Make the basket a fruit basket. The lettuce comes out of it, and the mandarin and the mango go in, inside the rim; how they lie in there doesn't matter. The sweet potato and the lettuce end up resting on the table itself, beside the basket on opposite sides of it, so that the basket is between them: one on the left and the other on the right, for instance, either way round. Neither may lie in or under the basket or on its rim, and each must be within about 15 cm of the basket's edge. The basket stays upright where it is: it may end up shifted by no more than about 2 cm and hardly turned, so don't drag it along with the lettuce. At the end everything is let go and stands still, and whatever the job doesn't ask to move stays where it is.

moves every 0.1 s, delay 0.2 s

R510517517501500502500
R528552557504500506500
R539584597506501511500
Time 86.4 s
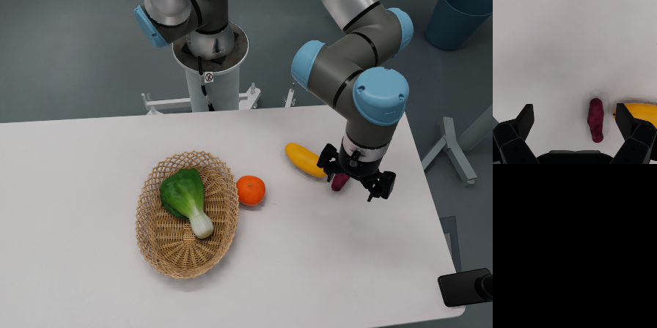C562 R563685330512599494582487445088

R535576589506501510500
R528573588505501511500
R516549561503500507500
R509531539502500505500
R504517522
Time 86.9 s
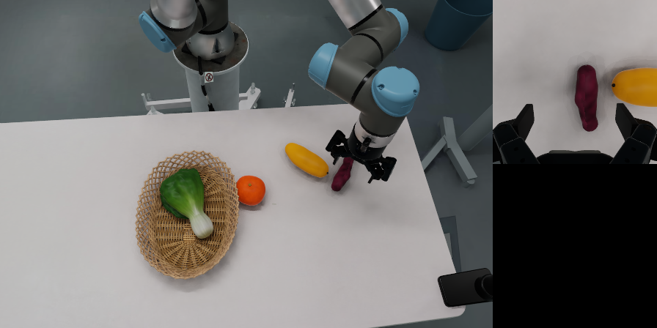C562 R573705354502600499583498444088

R502509511
R501504505
R500502502
hold
hold
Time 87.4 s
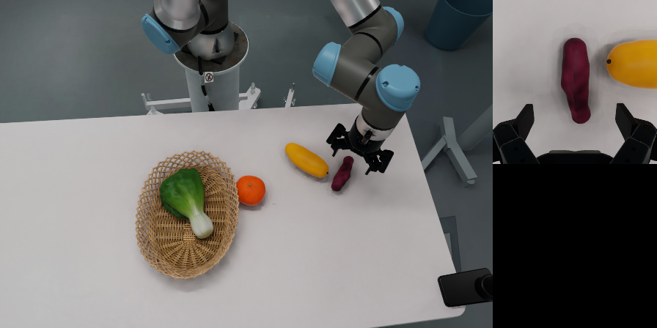C562 R574709359500600500583500444088

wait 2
R500508502500498500500
R500523506500493500500
R500531508500491500500
R500527507500492500500
R500519505500494500500
R500511503500497500500
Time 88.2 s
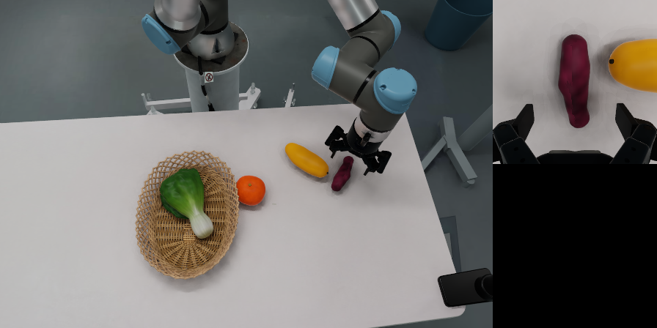C562 R574714360500600500585500448088

R500505502
R500503501
hold
hold
hold
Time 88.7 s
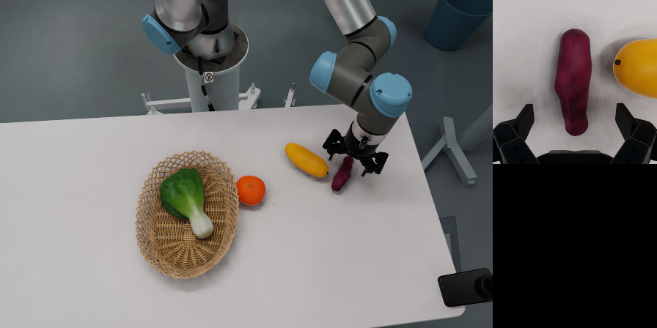C562 R574717361500600500587500450088

hold
hold
R500499500500500500460
R500499500500500500460
R500499500500500500460
hold
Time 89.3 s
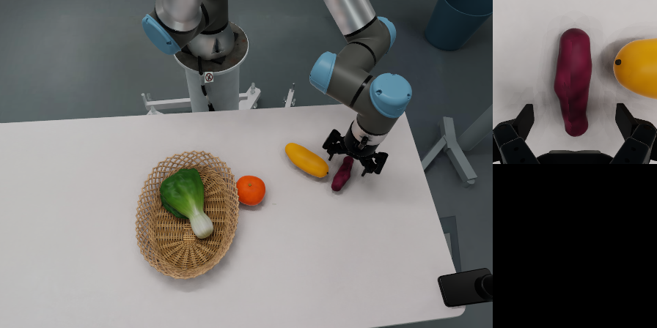C562 R574717361500600500587500450088

R500498500500500500460
R501498500500500500460
R501498500499500500460
R501498499499500500460
R501498499499500500463
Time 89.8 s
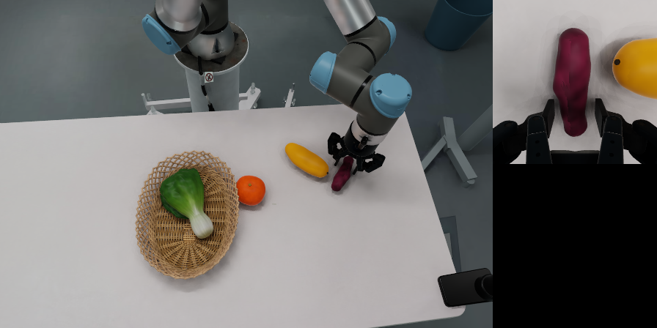C562 R574717361499600501587501450038

R500499500500500500472
R500500500500500499472
R500500500500500499472
R500489500
R499478500
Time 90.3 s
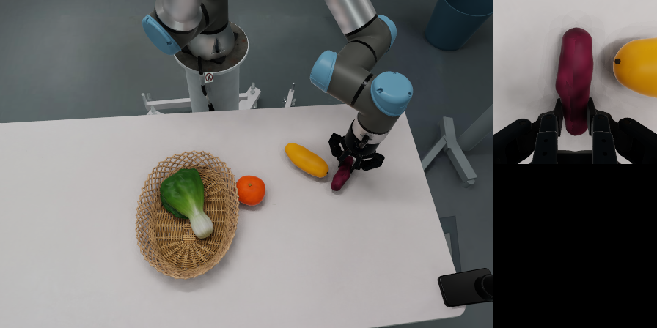C562 R574716361500600500587500450028

R499456500
R499437500
R500430500
R500428500
R499441500
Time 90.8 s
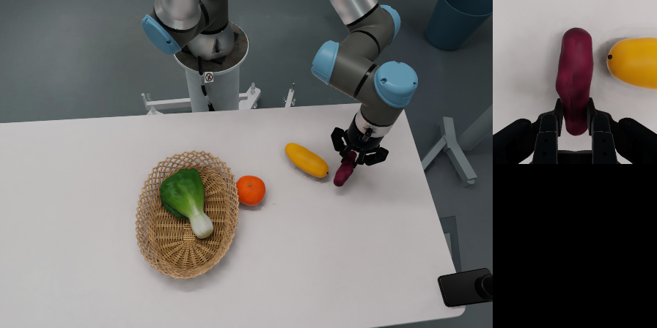C562 R574705361500600500587500450028

R499454501
R499469501
R500481501
R500489500
R500494500
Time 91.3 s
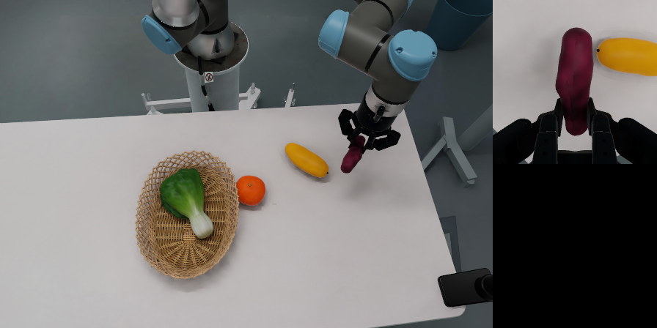C562 R574690361500600500587500450028

R500497500
hold
hold
hold
hold
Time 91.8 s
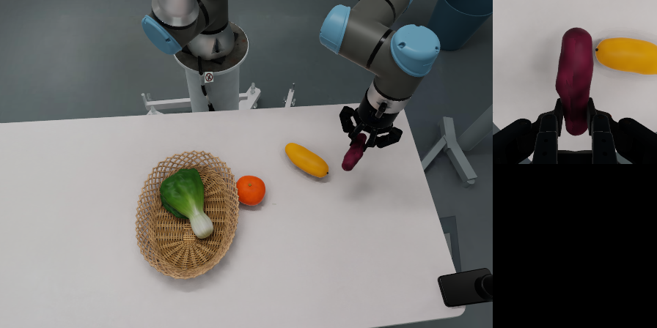C562 R574689361500600500587500450028

R492507486500506501490
R470526452500521500490
R436552412500540500490
R440549418500537500490
R410566397500548500490
R428552423500537500490
R411560418500542500490
R432546441500531500490
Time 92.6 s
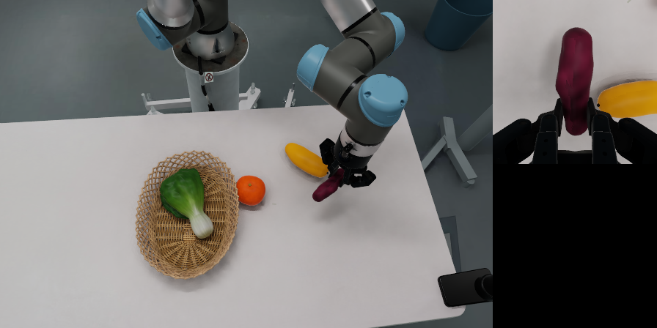C562 R556702338500600500563500422028

R435542449500528500490
R455529466500519501490
R470519479500512501490
R483512488500507501490
R491507494500504500490
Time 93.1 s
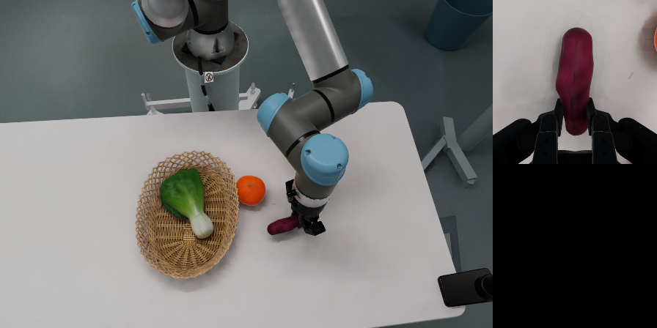C562 R538714322500600500537500407028

R496504497
R498503499
R499502500
hold
hold
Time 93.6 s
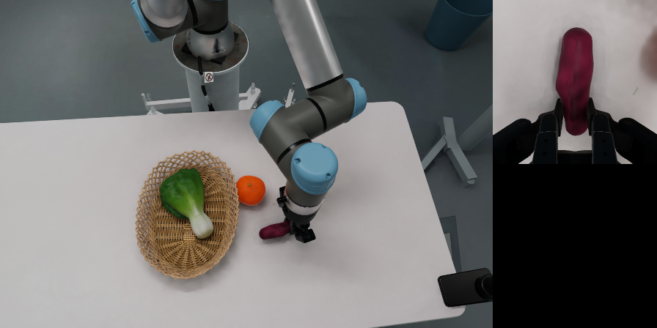C562 R536716320500600500534500406028

hold
hold
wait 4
R501499500500499500540
R500499500500499500540
R500499499500500500540
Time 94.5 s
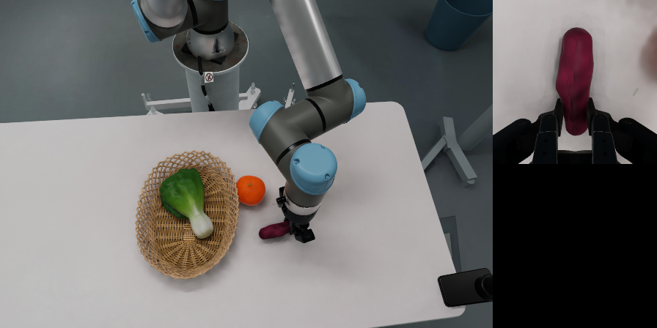C562 R536716321500600500534500406028

R500499499500500500540
R500487499500500500540
R500476499500500500537
R500463499500500500522
R500454500500500500520
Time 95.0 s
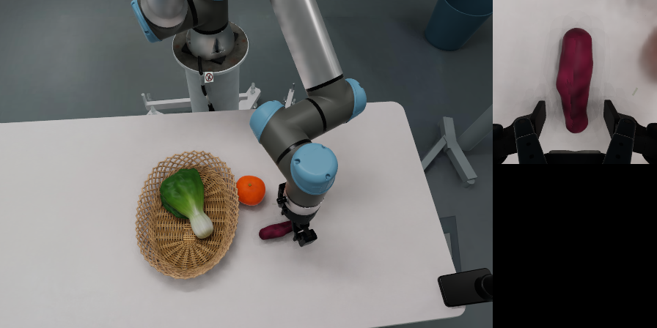C562 R536715321500600500535500406068

R500458500500500500515
R500464500
R500476500
R500485500
R500492500
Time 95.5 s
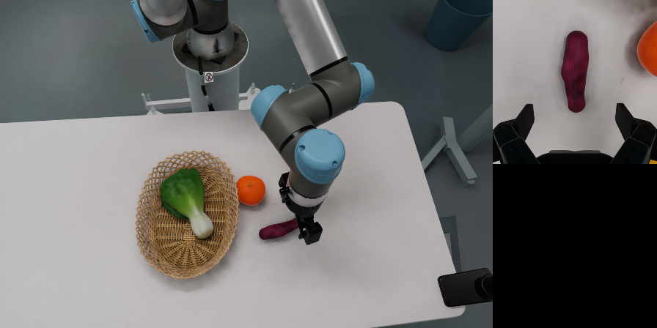C562 R536703320500600500535500406088

R500496500
hold
hold
hold
hold
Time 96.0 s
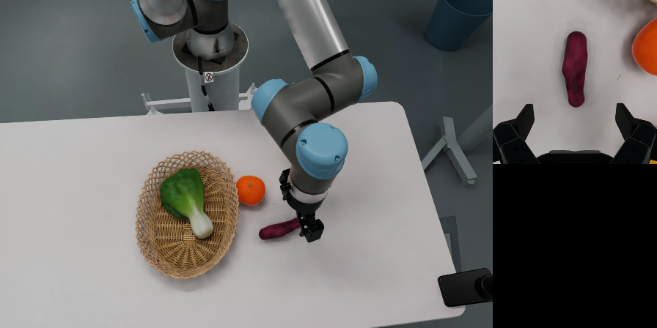C562 R536701320500600500535500406088

hold
R498501499500502500500
R491501498500507500500
R480501497500515500500
R466500496500524500500
R453499495500533500500
R441498495500541500500
R432498496500548500500
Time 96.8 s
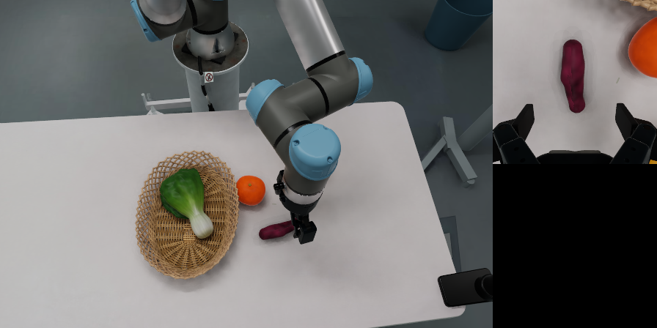C562 R531701320500600500522500402088

R425497497500553500500
R420497499500557500500
R418497502500559500500
R419498504500558500500
R422498506500556500500
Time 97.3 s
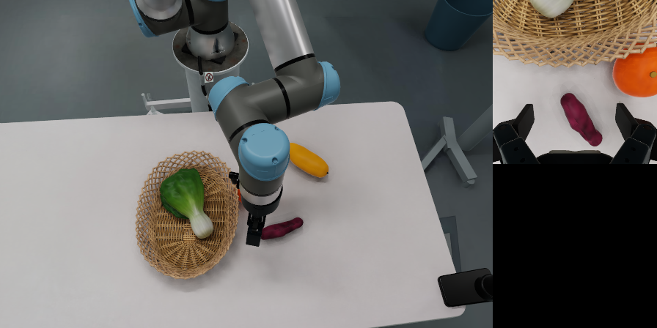C562 R509700319500600500470500405088

R428498508500552500500
R436499508501546500500
R447499508501538500500
R461499507500528500500
R475500505500518500500
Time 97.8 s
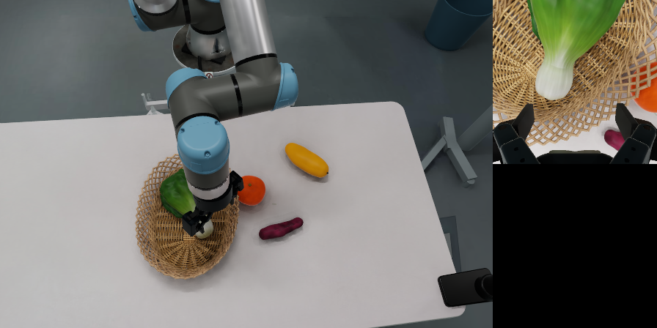C562 R488699320500600500425500434088

R485500504500511500500
R492500502500505500500
R496500501
R498500501
hold
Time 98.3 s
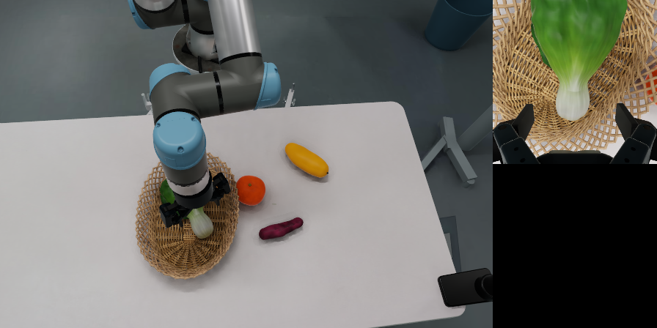C562 R482699321500600500416500446088

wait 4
R500514500
R500539499
R500551499
R500546500
R500534500
R500520500
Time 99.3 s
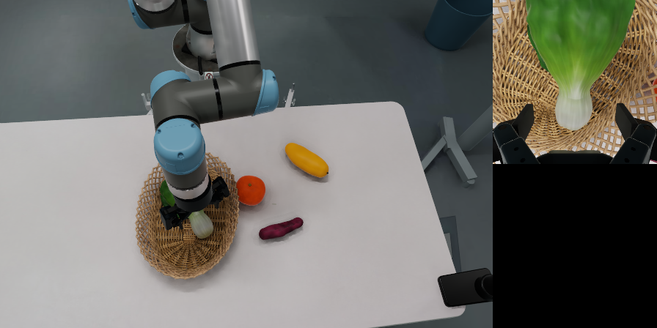C562 R482707322500600500415500447088

R500511500
R500506500
R500503500
R500502500
hold
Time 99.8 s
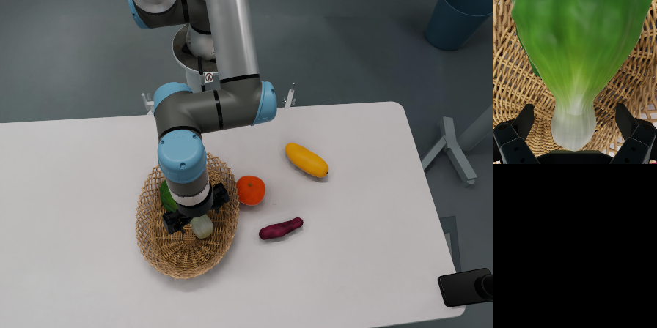C562 R482712322500600500415500447088

hold
hold
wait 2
R500499500500500500460
R500499500500500500460
R500499500500500500460
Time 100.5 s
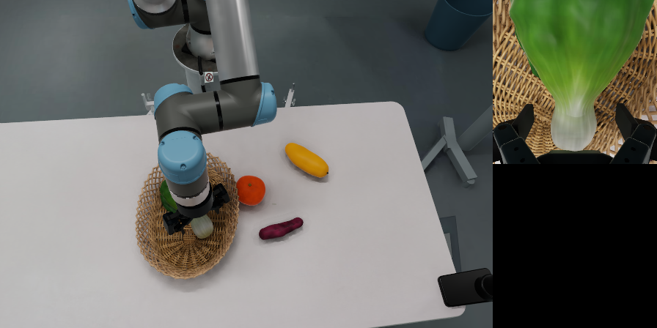C562 R482712322500600500415500447088

hold
R500498500500500500460
R500498499500500500460
R500498499500500500460
R500498499500500500460
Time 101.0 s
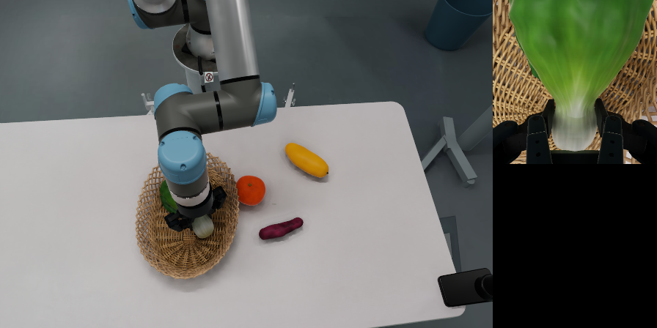C562 R482712322500600500415500447048

R500499500500500500460
R500499500500500500460
R500487500500500500460
R500475500500500500460
R500461500
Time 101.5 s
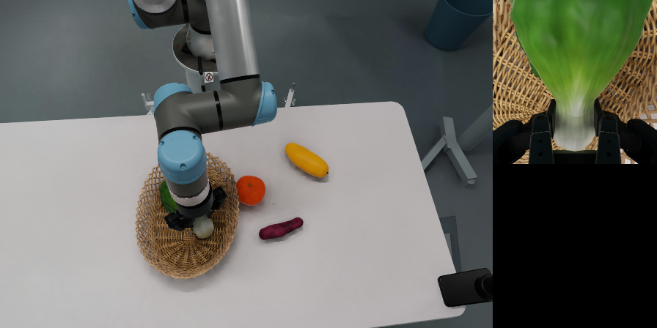C562 R482712322500600500415500447040

R500451500
R500455500
R500461501
R500474501
R501484501
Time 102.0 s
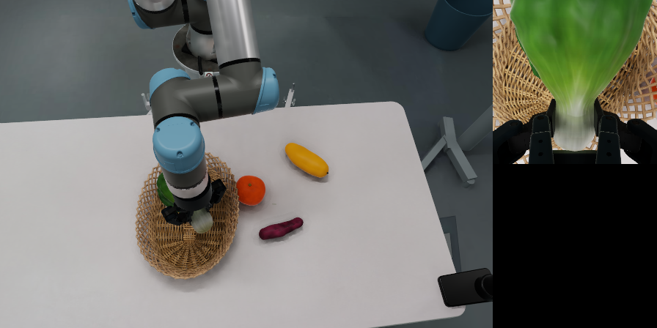C562 R482700322500600500415500447040

R501492500
R501497500
hold
hold
hold
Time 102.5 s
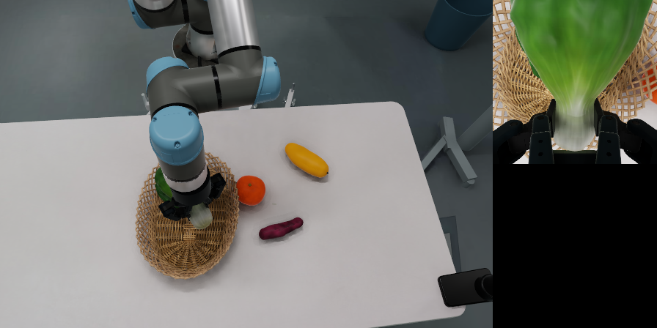C562 R482696322500600500415500447040

R486499497500505500490
R451496492500517500490
R405491489500533500490
R364489490500547500490
R382491493500540500490
R375491500500542500490
R396493504500535500490
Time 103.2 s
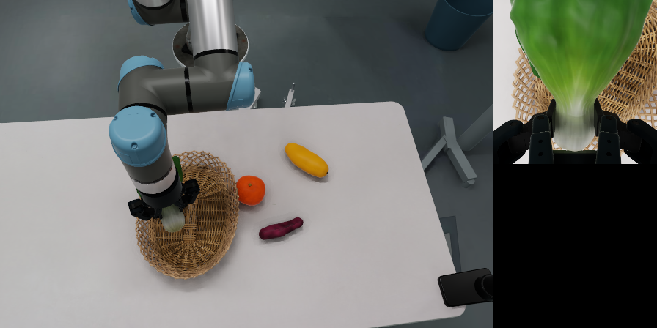C562 R459693319500600500404500472040

R424495505500525500490
R450498505501516500490
R472500503501509500490
R486501502501504500490
R493502501
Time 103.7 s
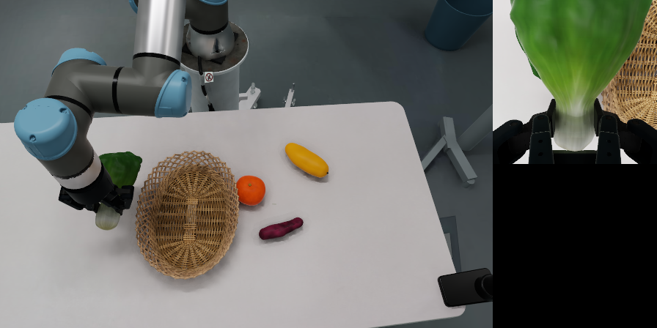C562 R435691320500600500400500500040

R496502501
R498502501
hold
hold
hold
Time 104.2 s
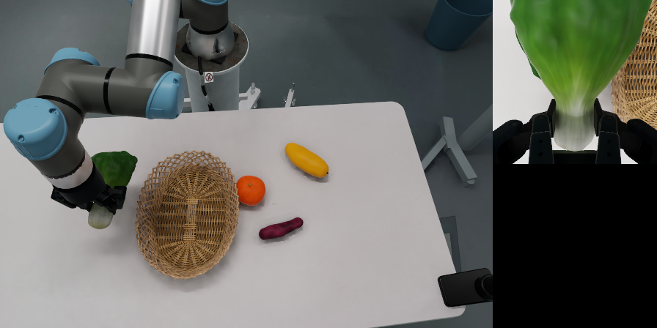C562 R433691320500600500400500502040

hold
R491523498500504500490
R472567497500510500490
R462588498500514500490
R465578499500512500490
R475556501500509500490
R485532502500505500490
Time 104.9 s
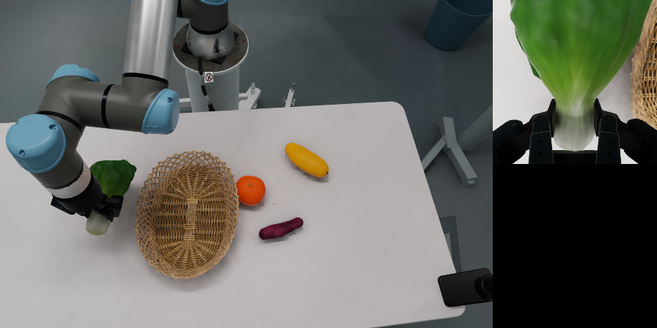C562 R427706319500600500400500509040

R493516501
R497508501
R498504500
R499502500
hold
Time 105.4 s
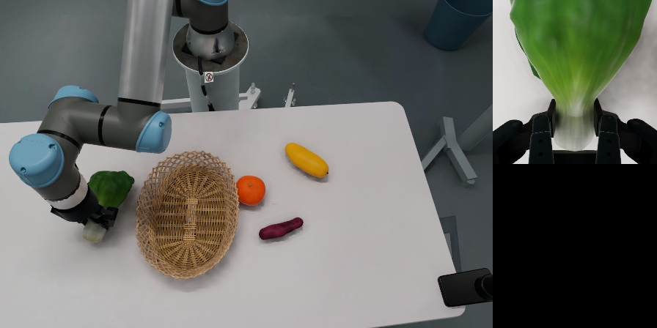C562 R423714320500600500401500513040

hold
hold
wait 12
R500500500500500500540
R500500500500500500540
R500499500500500500540
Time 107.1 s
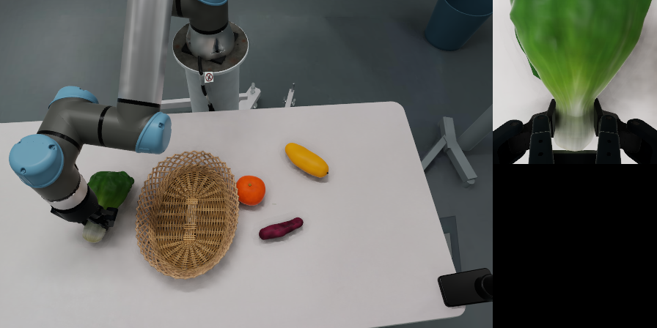C562 R423714320500600500401500513040

R500499500500500500540
R500486500500500500540
R500473500500500500527
R500459501500500500512
R500449501500500500508
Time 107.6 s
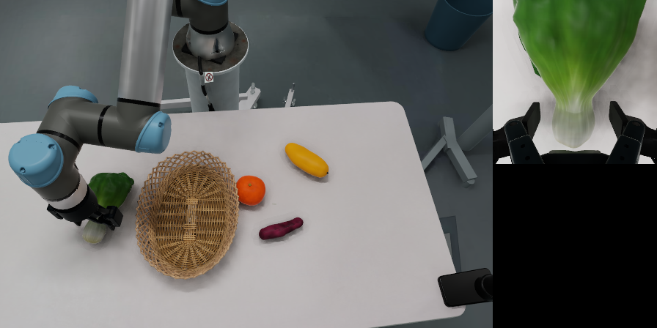C562 R423712320500600500401500513080

R500454501500500500505
R500460501
R500473500
R501484500
R501492500
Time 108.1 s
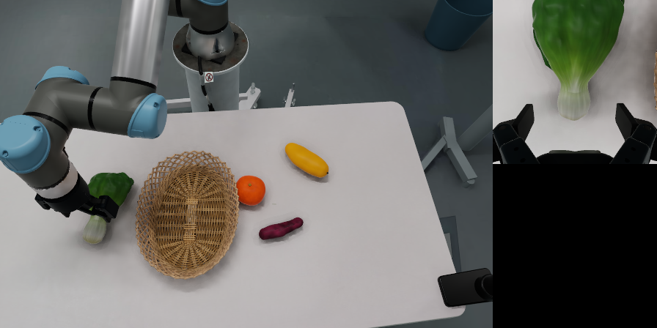C562 R423699320500600500401500513088

R501496500
hold
hold
hold
hold
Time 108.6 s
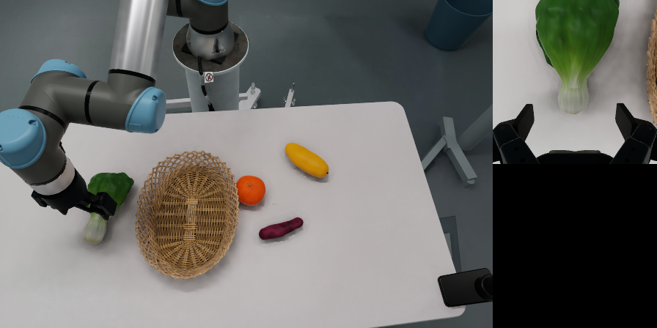C562 R423697320500600500401500513088

hold
R507501499500499500500
R529501497500494500500
R563501495500488500500
R602502497500480500500
R640503502500473500500
R619503504500477500500
R640503514500472500500
R604503514500479500500
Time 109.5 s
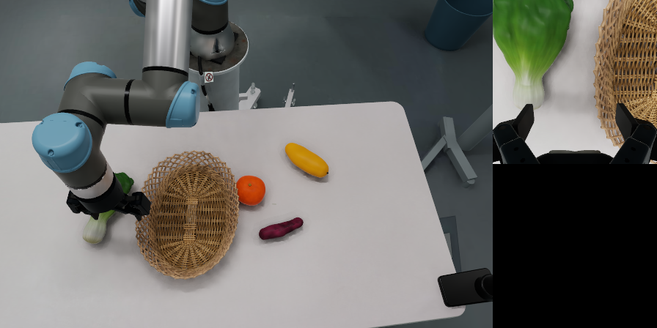C562 R449697318500600500400500496088

R628504527500473500500
R598503523500479500500
R623505539500473500500
R641506557500468500500
R616505550500473500500
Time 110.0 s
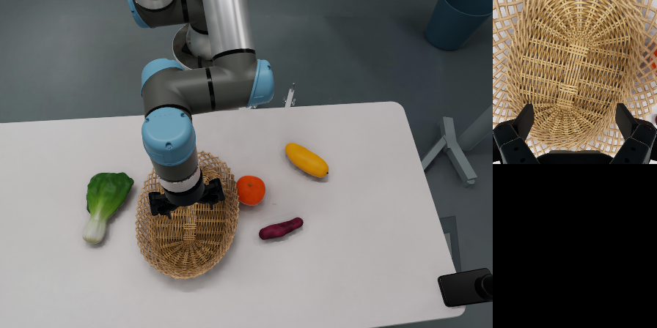C562 R484698324500600500404500472088

R626506566500469500500
R590505551500477500500
R596506564500474500500
R596507573500472500500
R595508580500471500500
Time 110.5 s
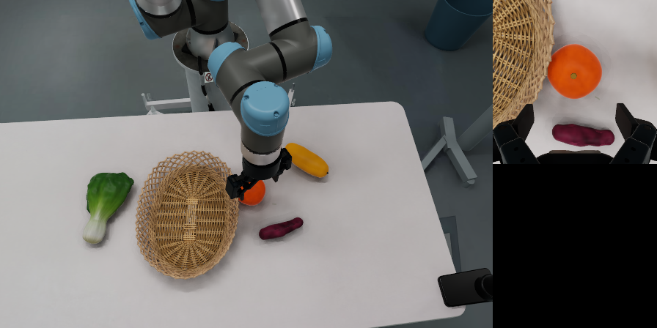C562 R520699340500600500416500445088

R584508578500473500500
R563506563500479500500
R540505544500486500500
R522503526500492500500
R511502514500496500500
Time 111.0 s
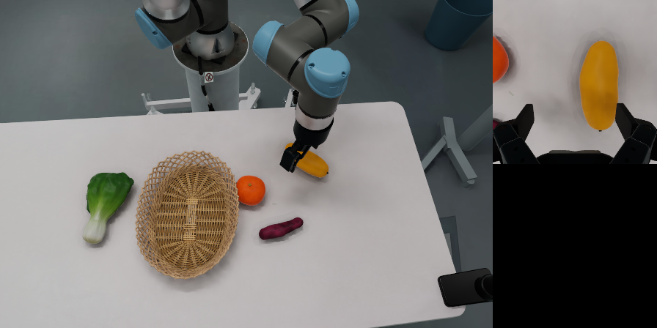C562 R545701361500600500433500425088

R505502507
R502501503
R501501502
hold
hold
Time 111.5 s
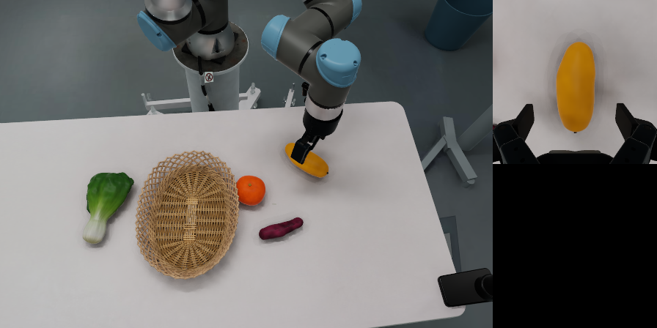C562 R548701364500600500436500423088

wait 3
R500515499
R500543499
R500558500
R499552501
R499538501
R499522501
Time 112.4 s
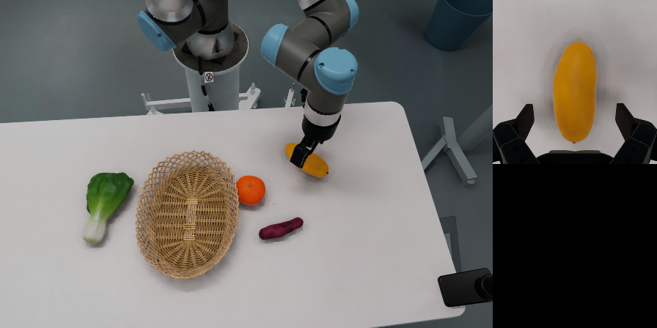C562 R548711364500600500436500423088

R499511501
R500506500
R500503500
hold
hold
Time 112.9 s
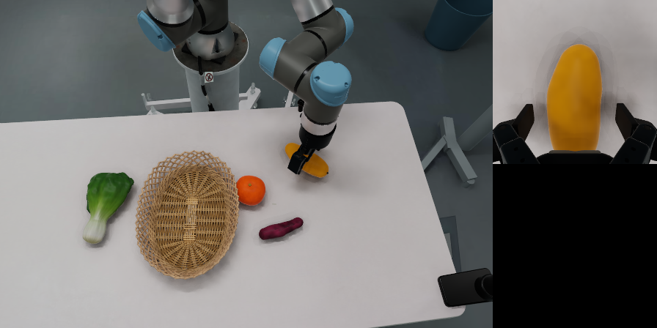C562 R548716364500600500436500423088

hold
hold
hold
R500499500500501500460
R500499500500501500460
R500499500500501500460
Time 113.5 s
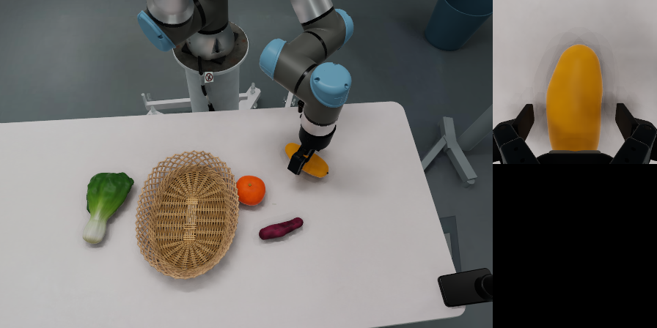C562 R548716364500600500436500423088

hold
R500498500500500500460
R500498500500500500460
R500499500500500500460
R500499500500500500460
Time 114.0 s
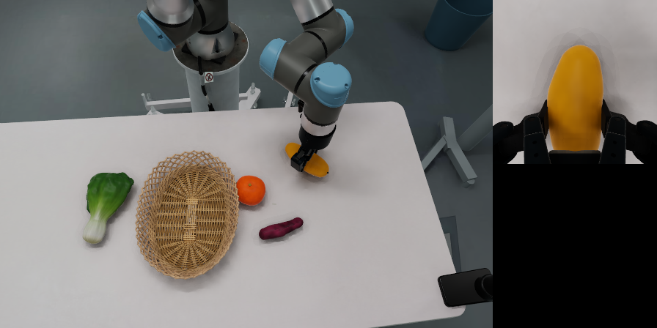C562 R548716364500600500435500424052

R500491500500500500460
R500482500
R500473500
R500466500
R500469500
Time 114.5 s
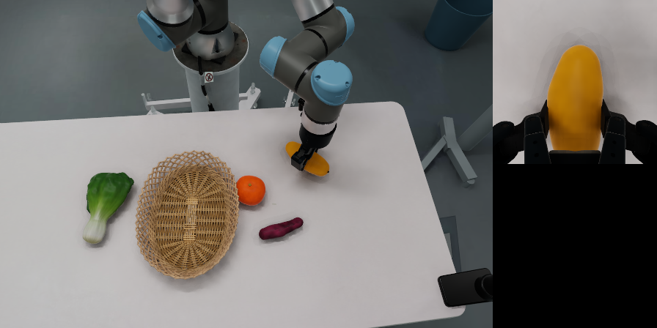C562 R548713364500600500435500424052

R500473500
R500482500
R500489500
R500494500
R500498500
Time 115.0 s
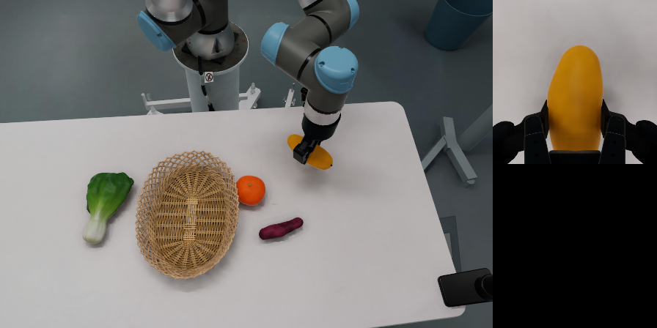C562 R548705364500600500435500424052

hold
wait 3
R490499492
R462493474500503500490
R421484453500507500490
R379475437500511500490
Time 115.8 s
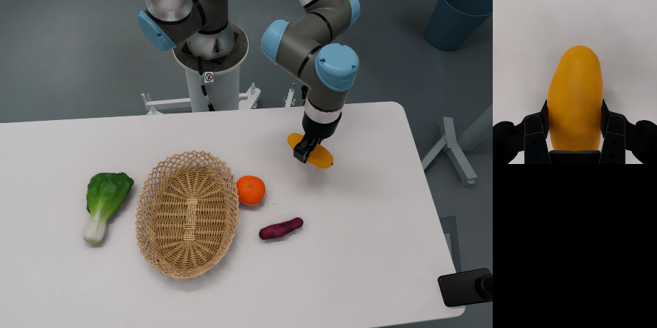C562 R546704363500600500435500424052

R393478446500510500490
R374474448500511500490
R406481465500508500490
R399480470500508500490
R412482478500507500490
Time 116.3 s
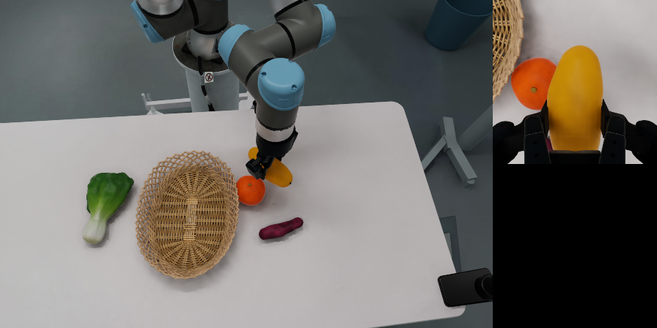C562 R515698347500600500428500431052

R434486485500505500490
R456491491500503500490
R476495496
R488497498
R494498499
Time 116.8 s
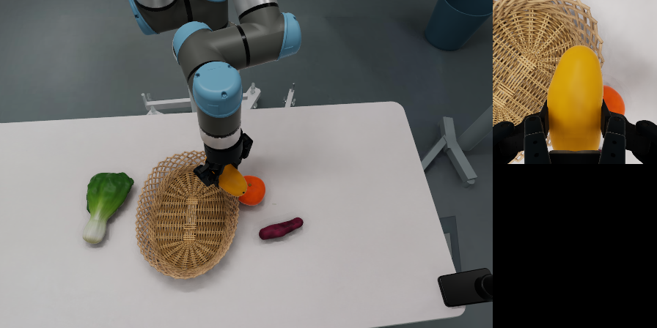C562 R494694342500600500424500435052

R497499499
hold
hold
hold
hold
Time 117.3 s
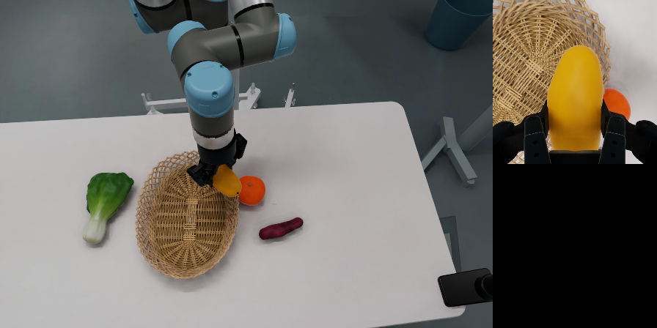C562 R493693342500600500424500435052

hold
R486519492500502500490
R457555480500504500490
R442575476500505500490
R447567481500505500490
R461549488500503500490
R477529494
R488516498
R495508500
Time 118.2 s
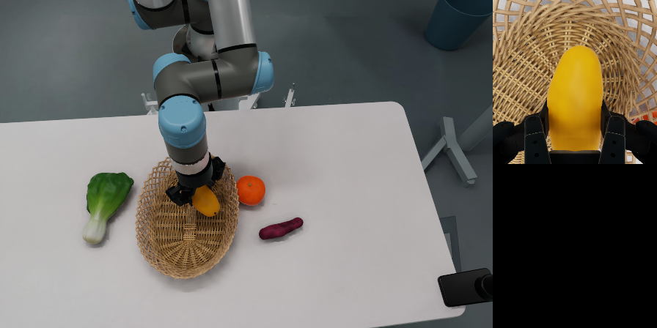C562 R479710336500600500421500438052

R497505500
R499503501
hold
hold
hold
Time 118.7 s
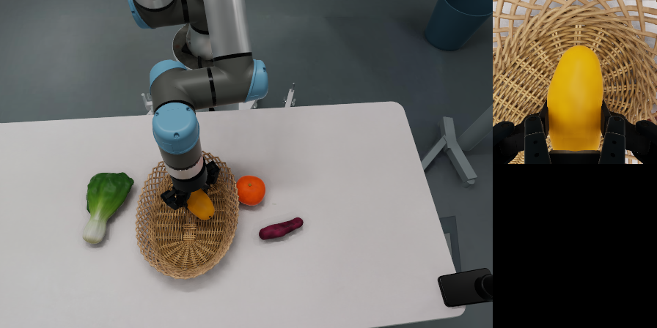C562 R478712336500600500421500438052

hold
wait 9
R500500499500500500537
R500499499500500500537
R500499499500500500537
R500500500500500500537
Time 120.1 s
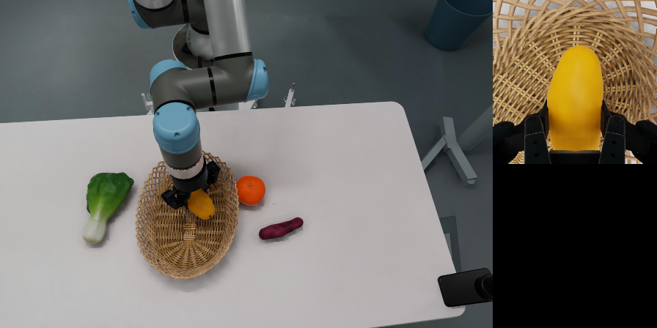C562 R478712336500600500421500438052

R500489500500500500532
R500479501500500500515
R500466500
R500458500
R500461500
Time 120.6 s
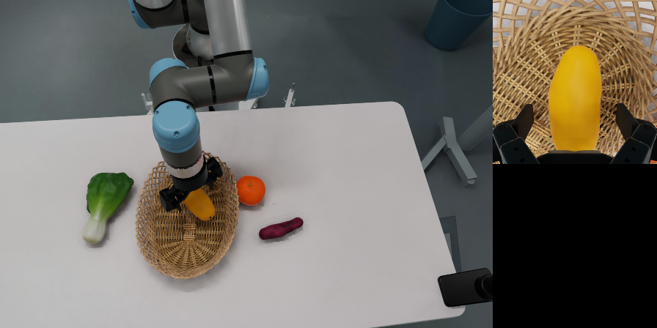C562 R478709336500600500421500438088

R500467501
R500477501
R500486501
R500492500
R500496500
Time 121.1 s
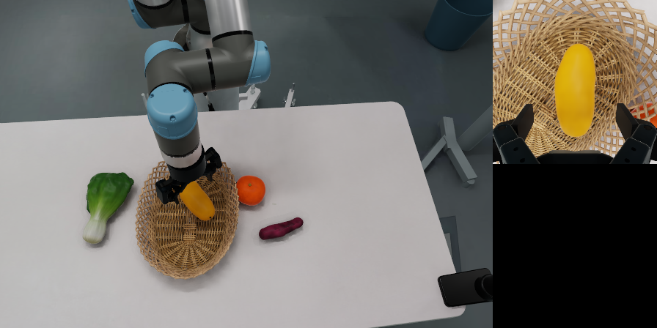C562 R478699336500600500421500438088

hold
hold
hold
hold
hold
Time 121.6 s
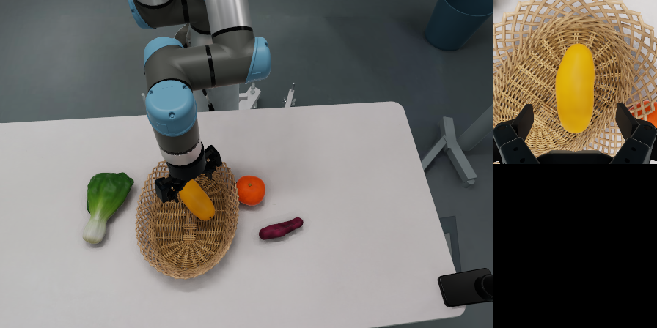C562 R478698336500600500421500438088

R505501500500497500500
R517501501500488500500
R535502504500476500500
R554502507500462500500
R570503511500451500500
R579503515500444500500
R580503518500442500500
R573503519500447500500
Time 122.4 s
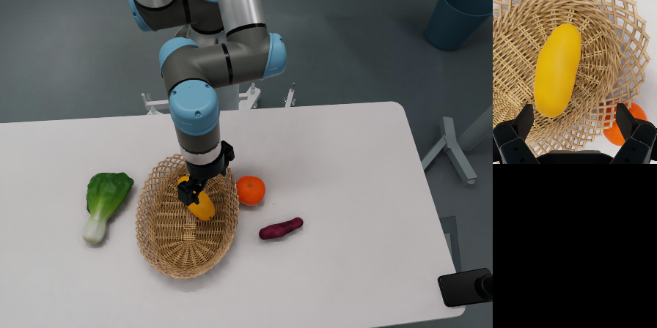C562 R492698337500600500446500416088

R557503516500458500500
R539502512500471500500
R523502507500483500500
R512501504500491500500
R506501502500496500500
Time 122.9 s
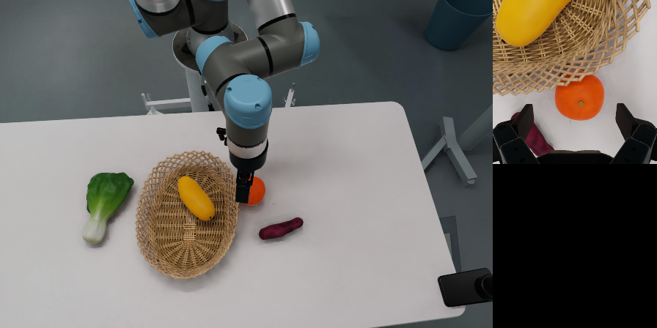C562 R510699341500600500489500401088

R502501501
hold
hold
hold
hold
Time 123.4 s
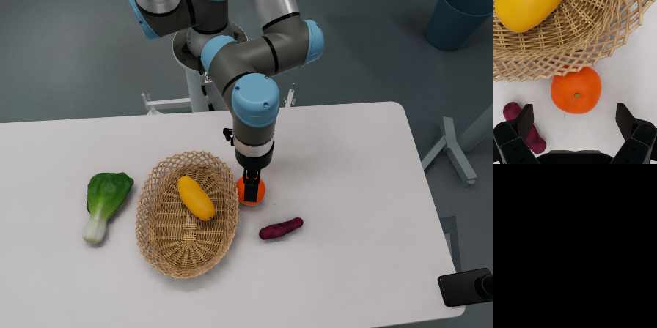C562 R511699342500600500492500400088

R500517500501496500500
R500547500501489500500
R500562501501485500500
R499555501500487500500
R499540501500490500500
R499523501500494500500
R499512501
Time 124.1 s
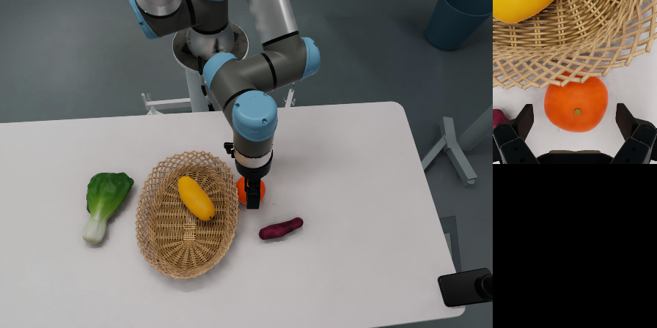C562 R512712342500600500503500400088

R499506500
R499503500
hold
hold
hold
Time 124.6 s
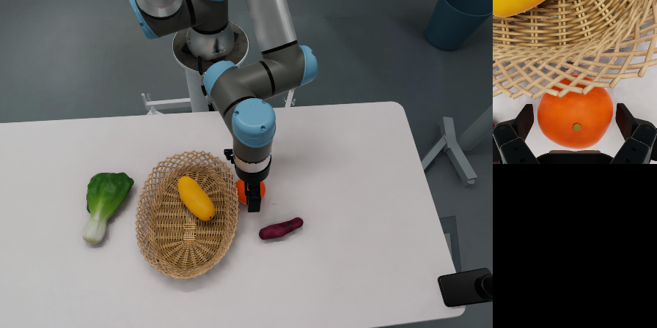C562 R511715342500600500506500400088

hold
hold
R501499500500501500460
R501499500500501500460
R501499500500500500460
hold
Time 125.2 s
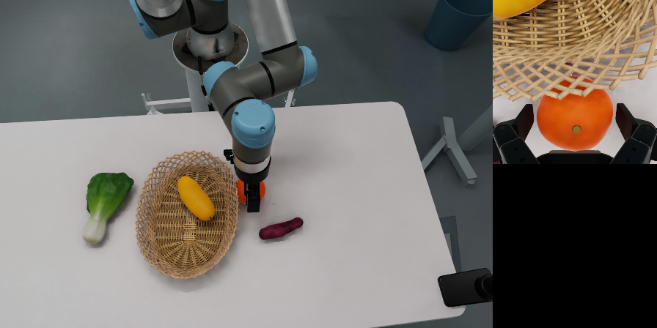C562 R511715342500600500506500400088

R501499500500500500460
R500499500500500500460
R500488500500500500460
R500476500500500500460
R500458500
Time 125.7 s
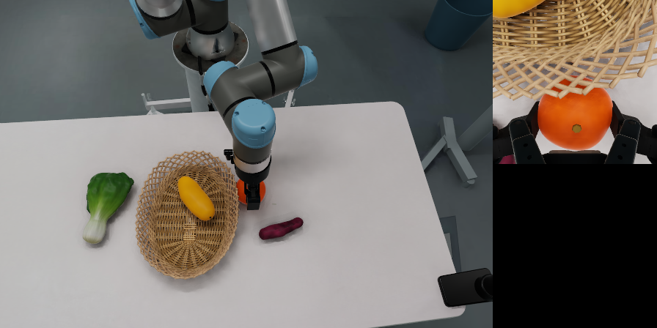C562 R511715342500600501506501400071

R500443500
R500442500
R500445500
R500458500
R500469500
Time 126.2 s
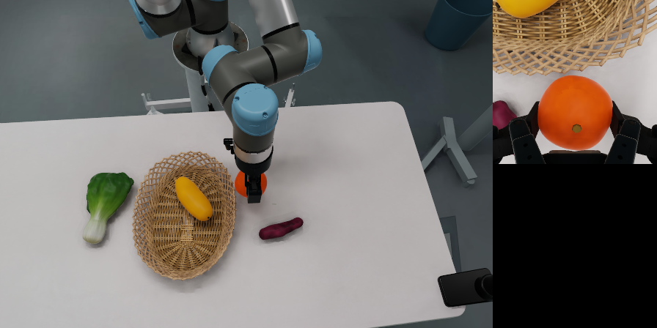C562 R511701342500600501506501400071

R500481500
R500489500
R500494500
R500497500
hold
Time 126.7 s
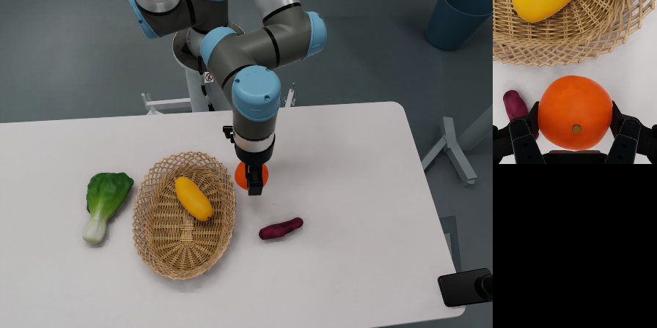C562 R511694342500600501506501400071

hold
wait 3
R491500491
R467499469
R432497443
R398497424
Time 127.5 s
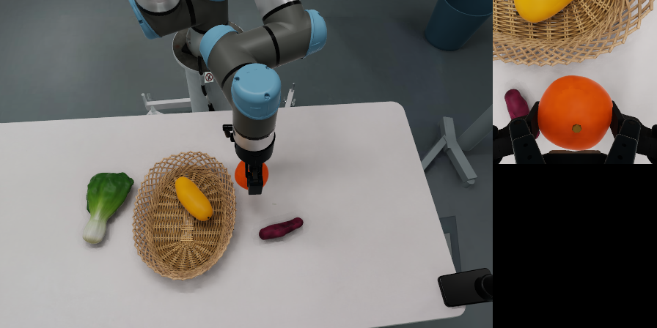C562 R510693341500600500506500400071

R409498436
R399499438
R412501453
R434501467
R456502480
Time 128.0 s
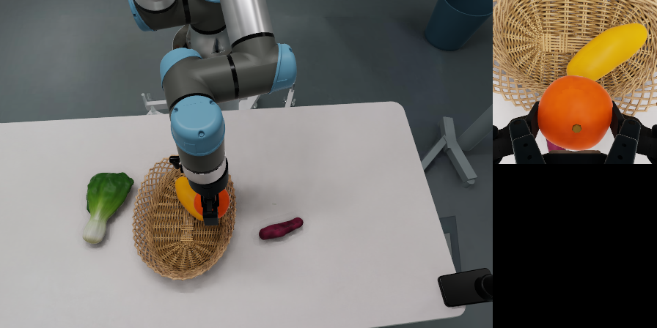C562 R484692322500600500506500400071

R476501490
R488501495
R494501498
R497501499
R498501500
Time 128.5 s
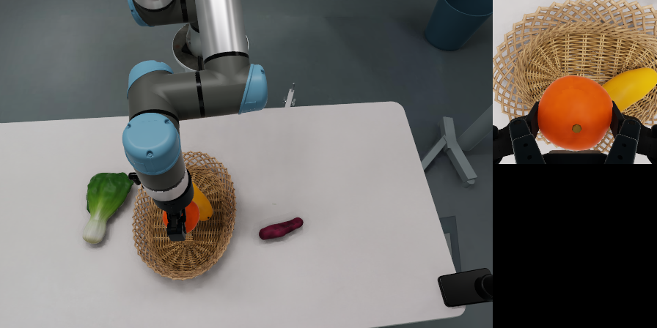C562 R474692317500600500506500400071

hold
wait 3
R497520496
R489556491
R485574489
R486566491
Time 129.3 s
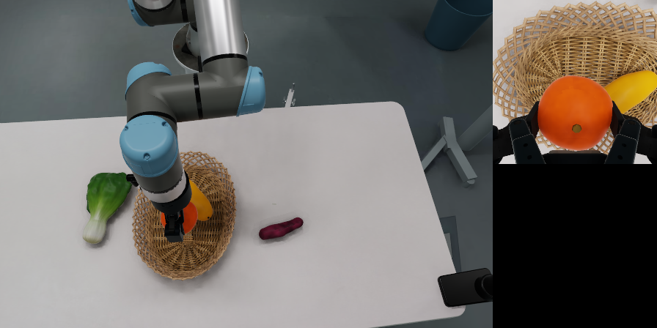C562 R473695316500600500506500400071

R489548495
R494528498
R496514499
R498507500
R499503500
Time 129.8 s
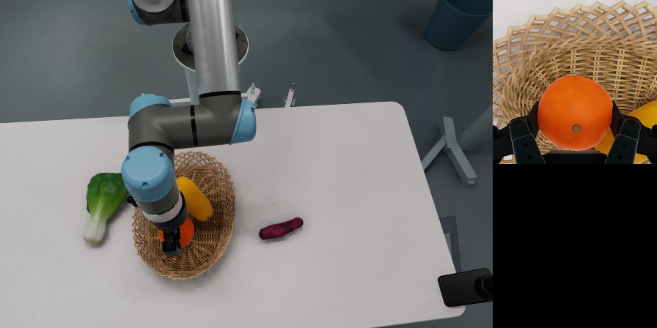C562 R469710314500600500506500400071

hold
hold
hold
hold
hold
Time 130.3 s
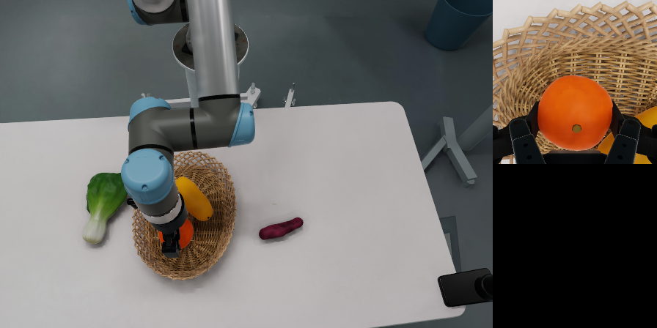C562 R469711314500600500506500400071

R500499500500500500517
R500499500500500500517
R500499500500500500517
R500498500500500500517
R500489499500500500516
R500480499
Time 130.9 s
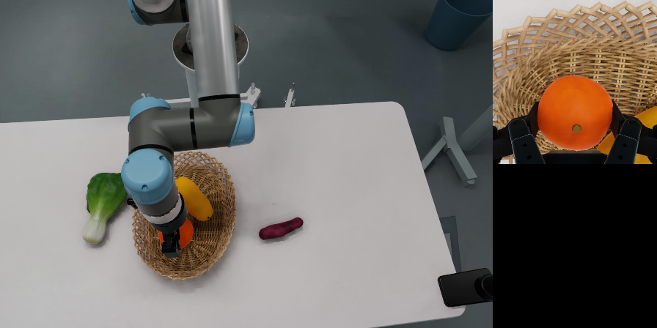C562 R469711314500600501506501400088

R500462499
R500447499
R501442500
R500441500
R501452500
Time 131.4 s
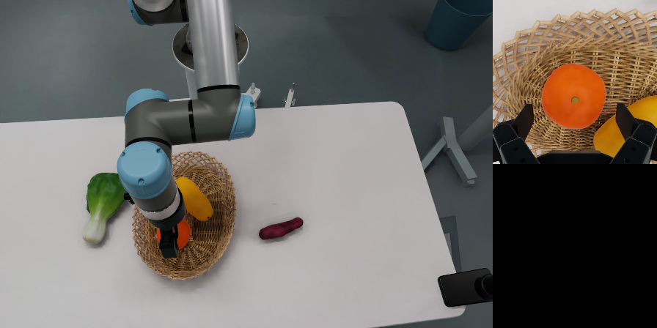C562 R469702314500600501506501400088

R501463500
R501475500
R500484499
R500491499
R500495499
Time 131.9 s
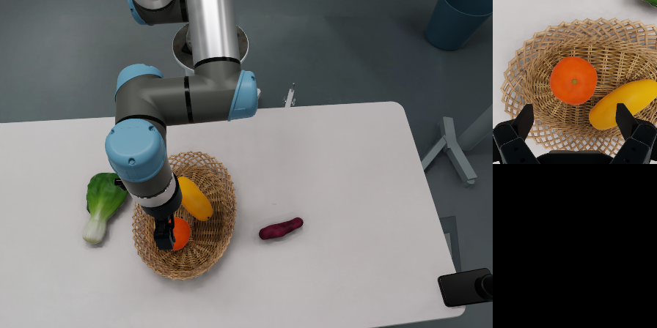C562 R469690314500600501506501400088

R500497499
hold
hold
hold
hold
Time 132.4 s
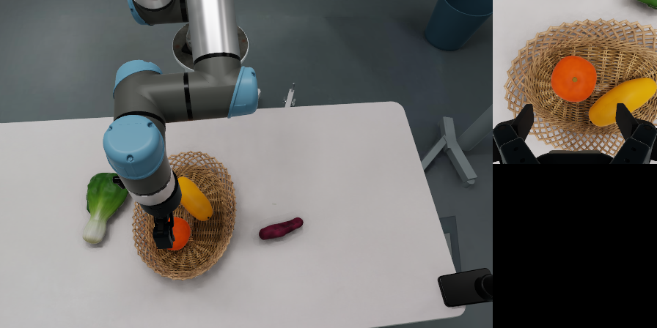C562 R469689314500600501506501400088

hold
hold
hold
hold
hold
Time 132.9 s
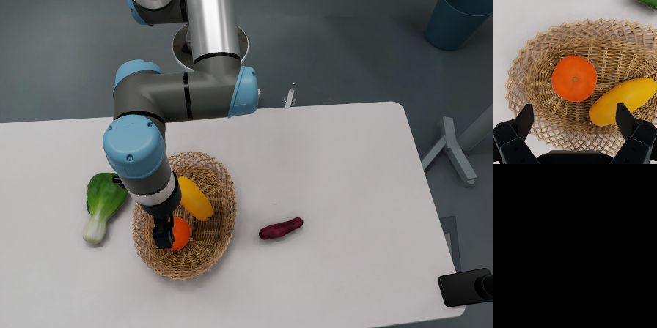C562 R469688314500600501506501400088

hold
hold
hold
hold
hold
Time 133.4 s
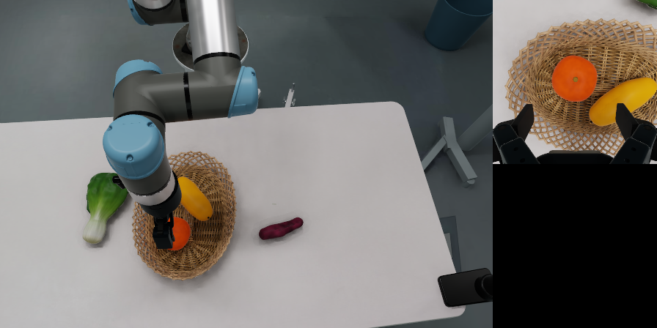C562 R469688314500600500506500400088

hold
hold
hold
hold
hold
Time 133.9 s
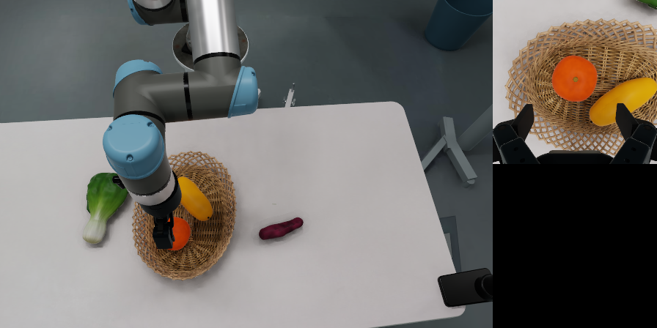C562 R469688314500600500506500400088

done
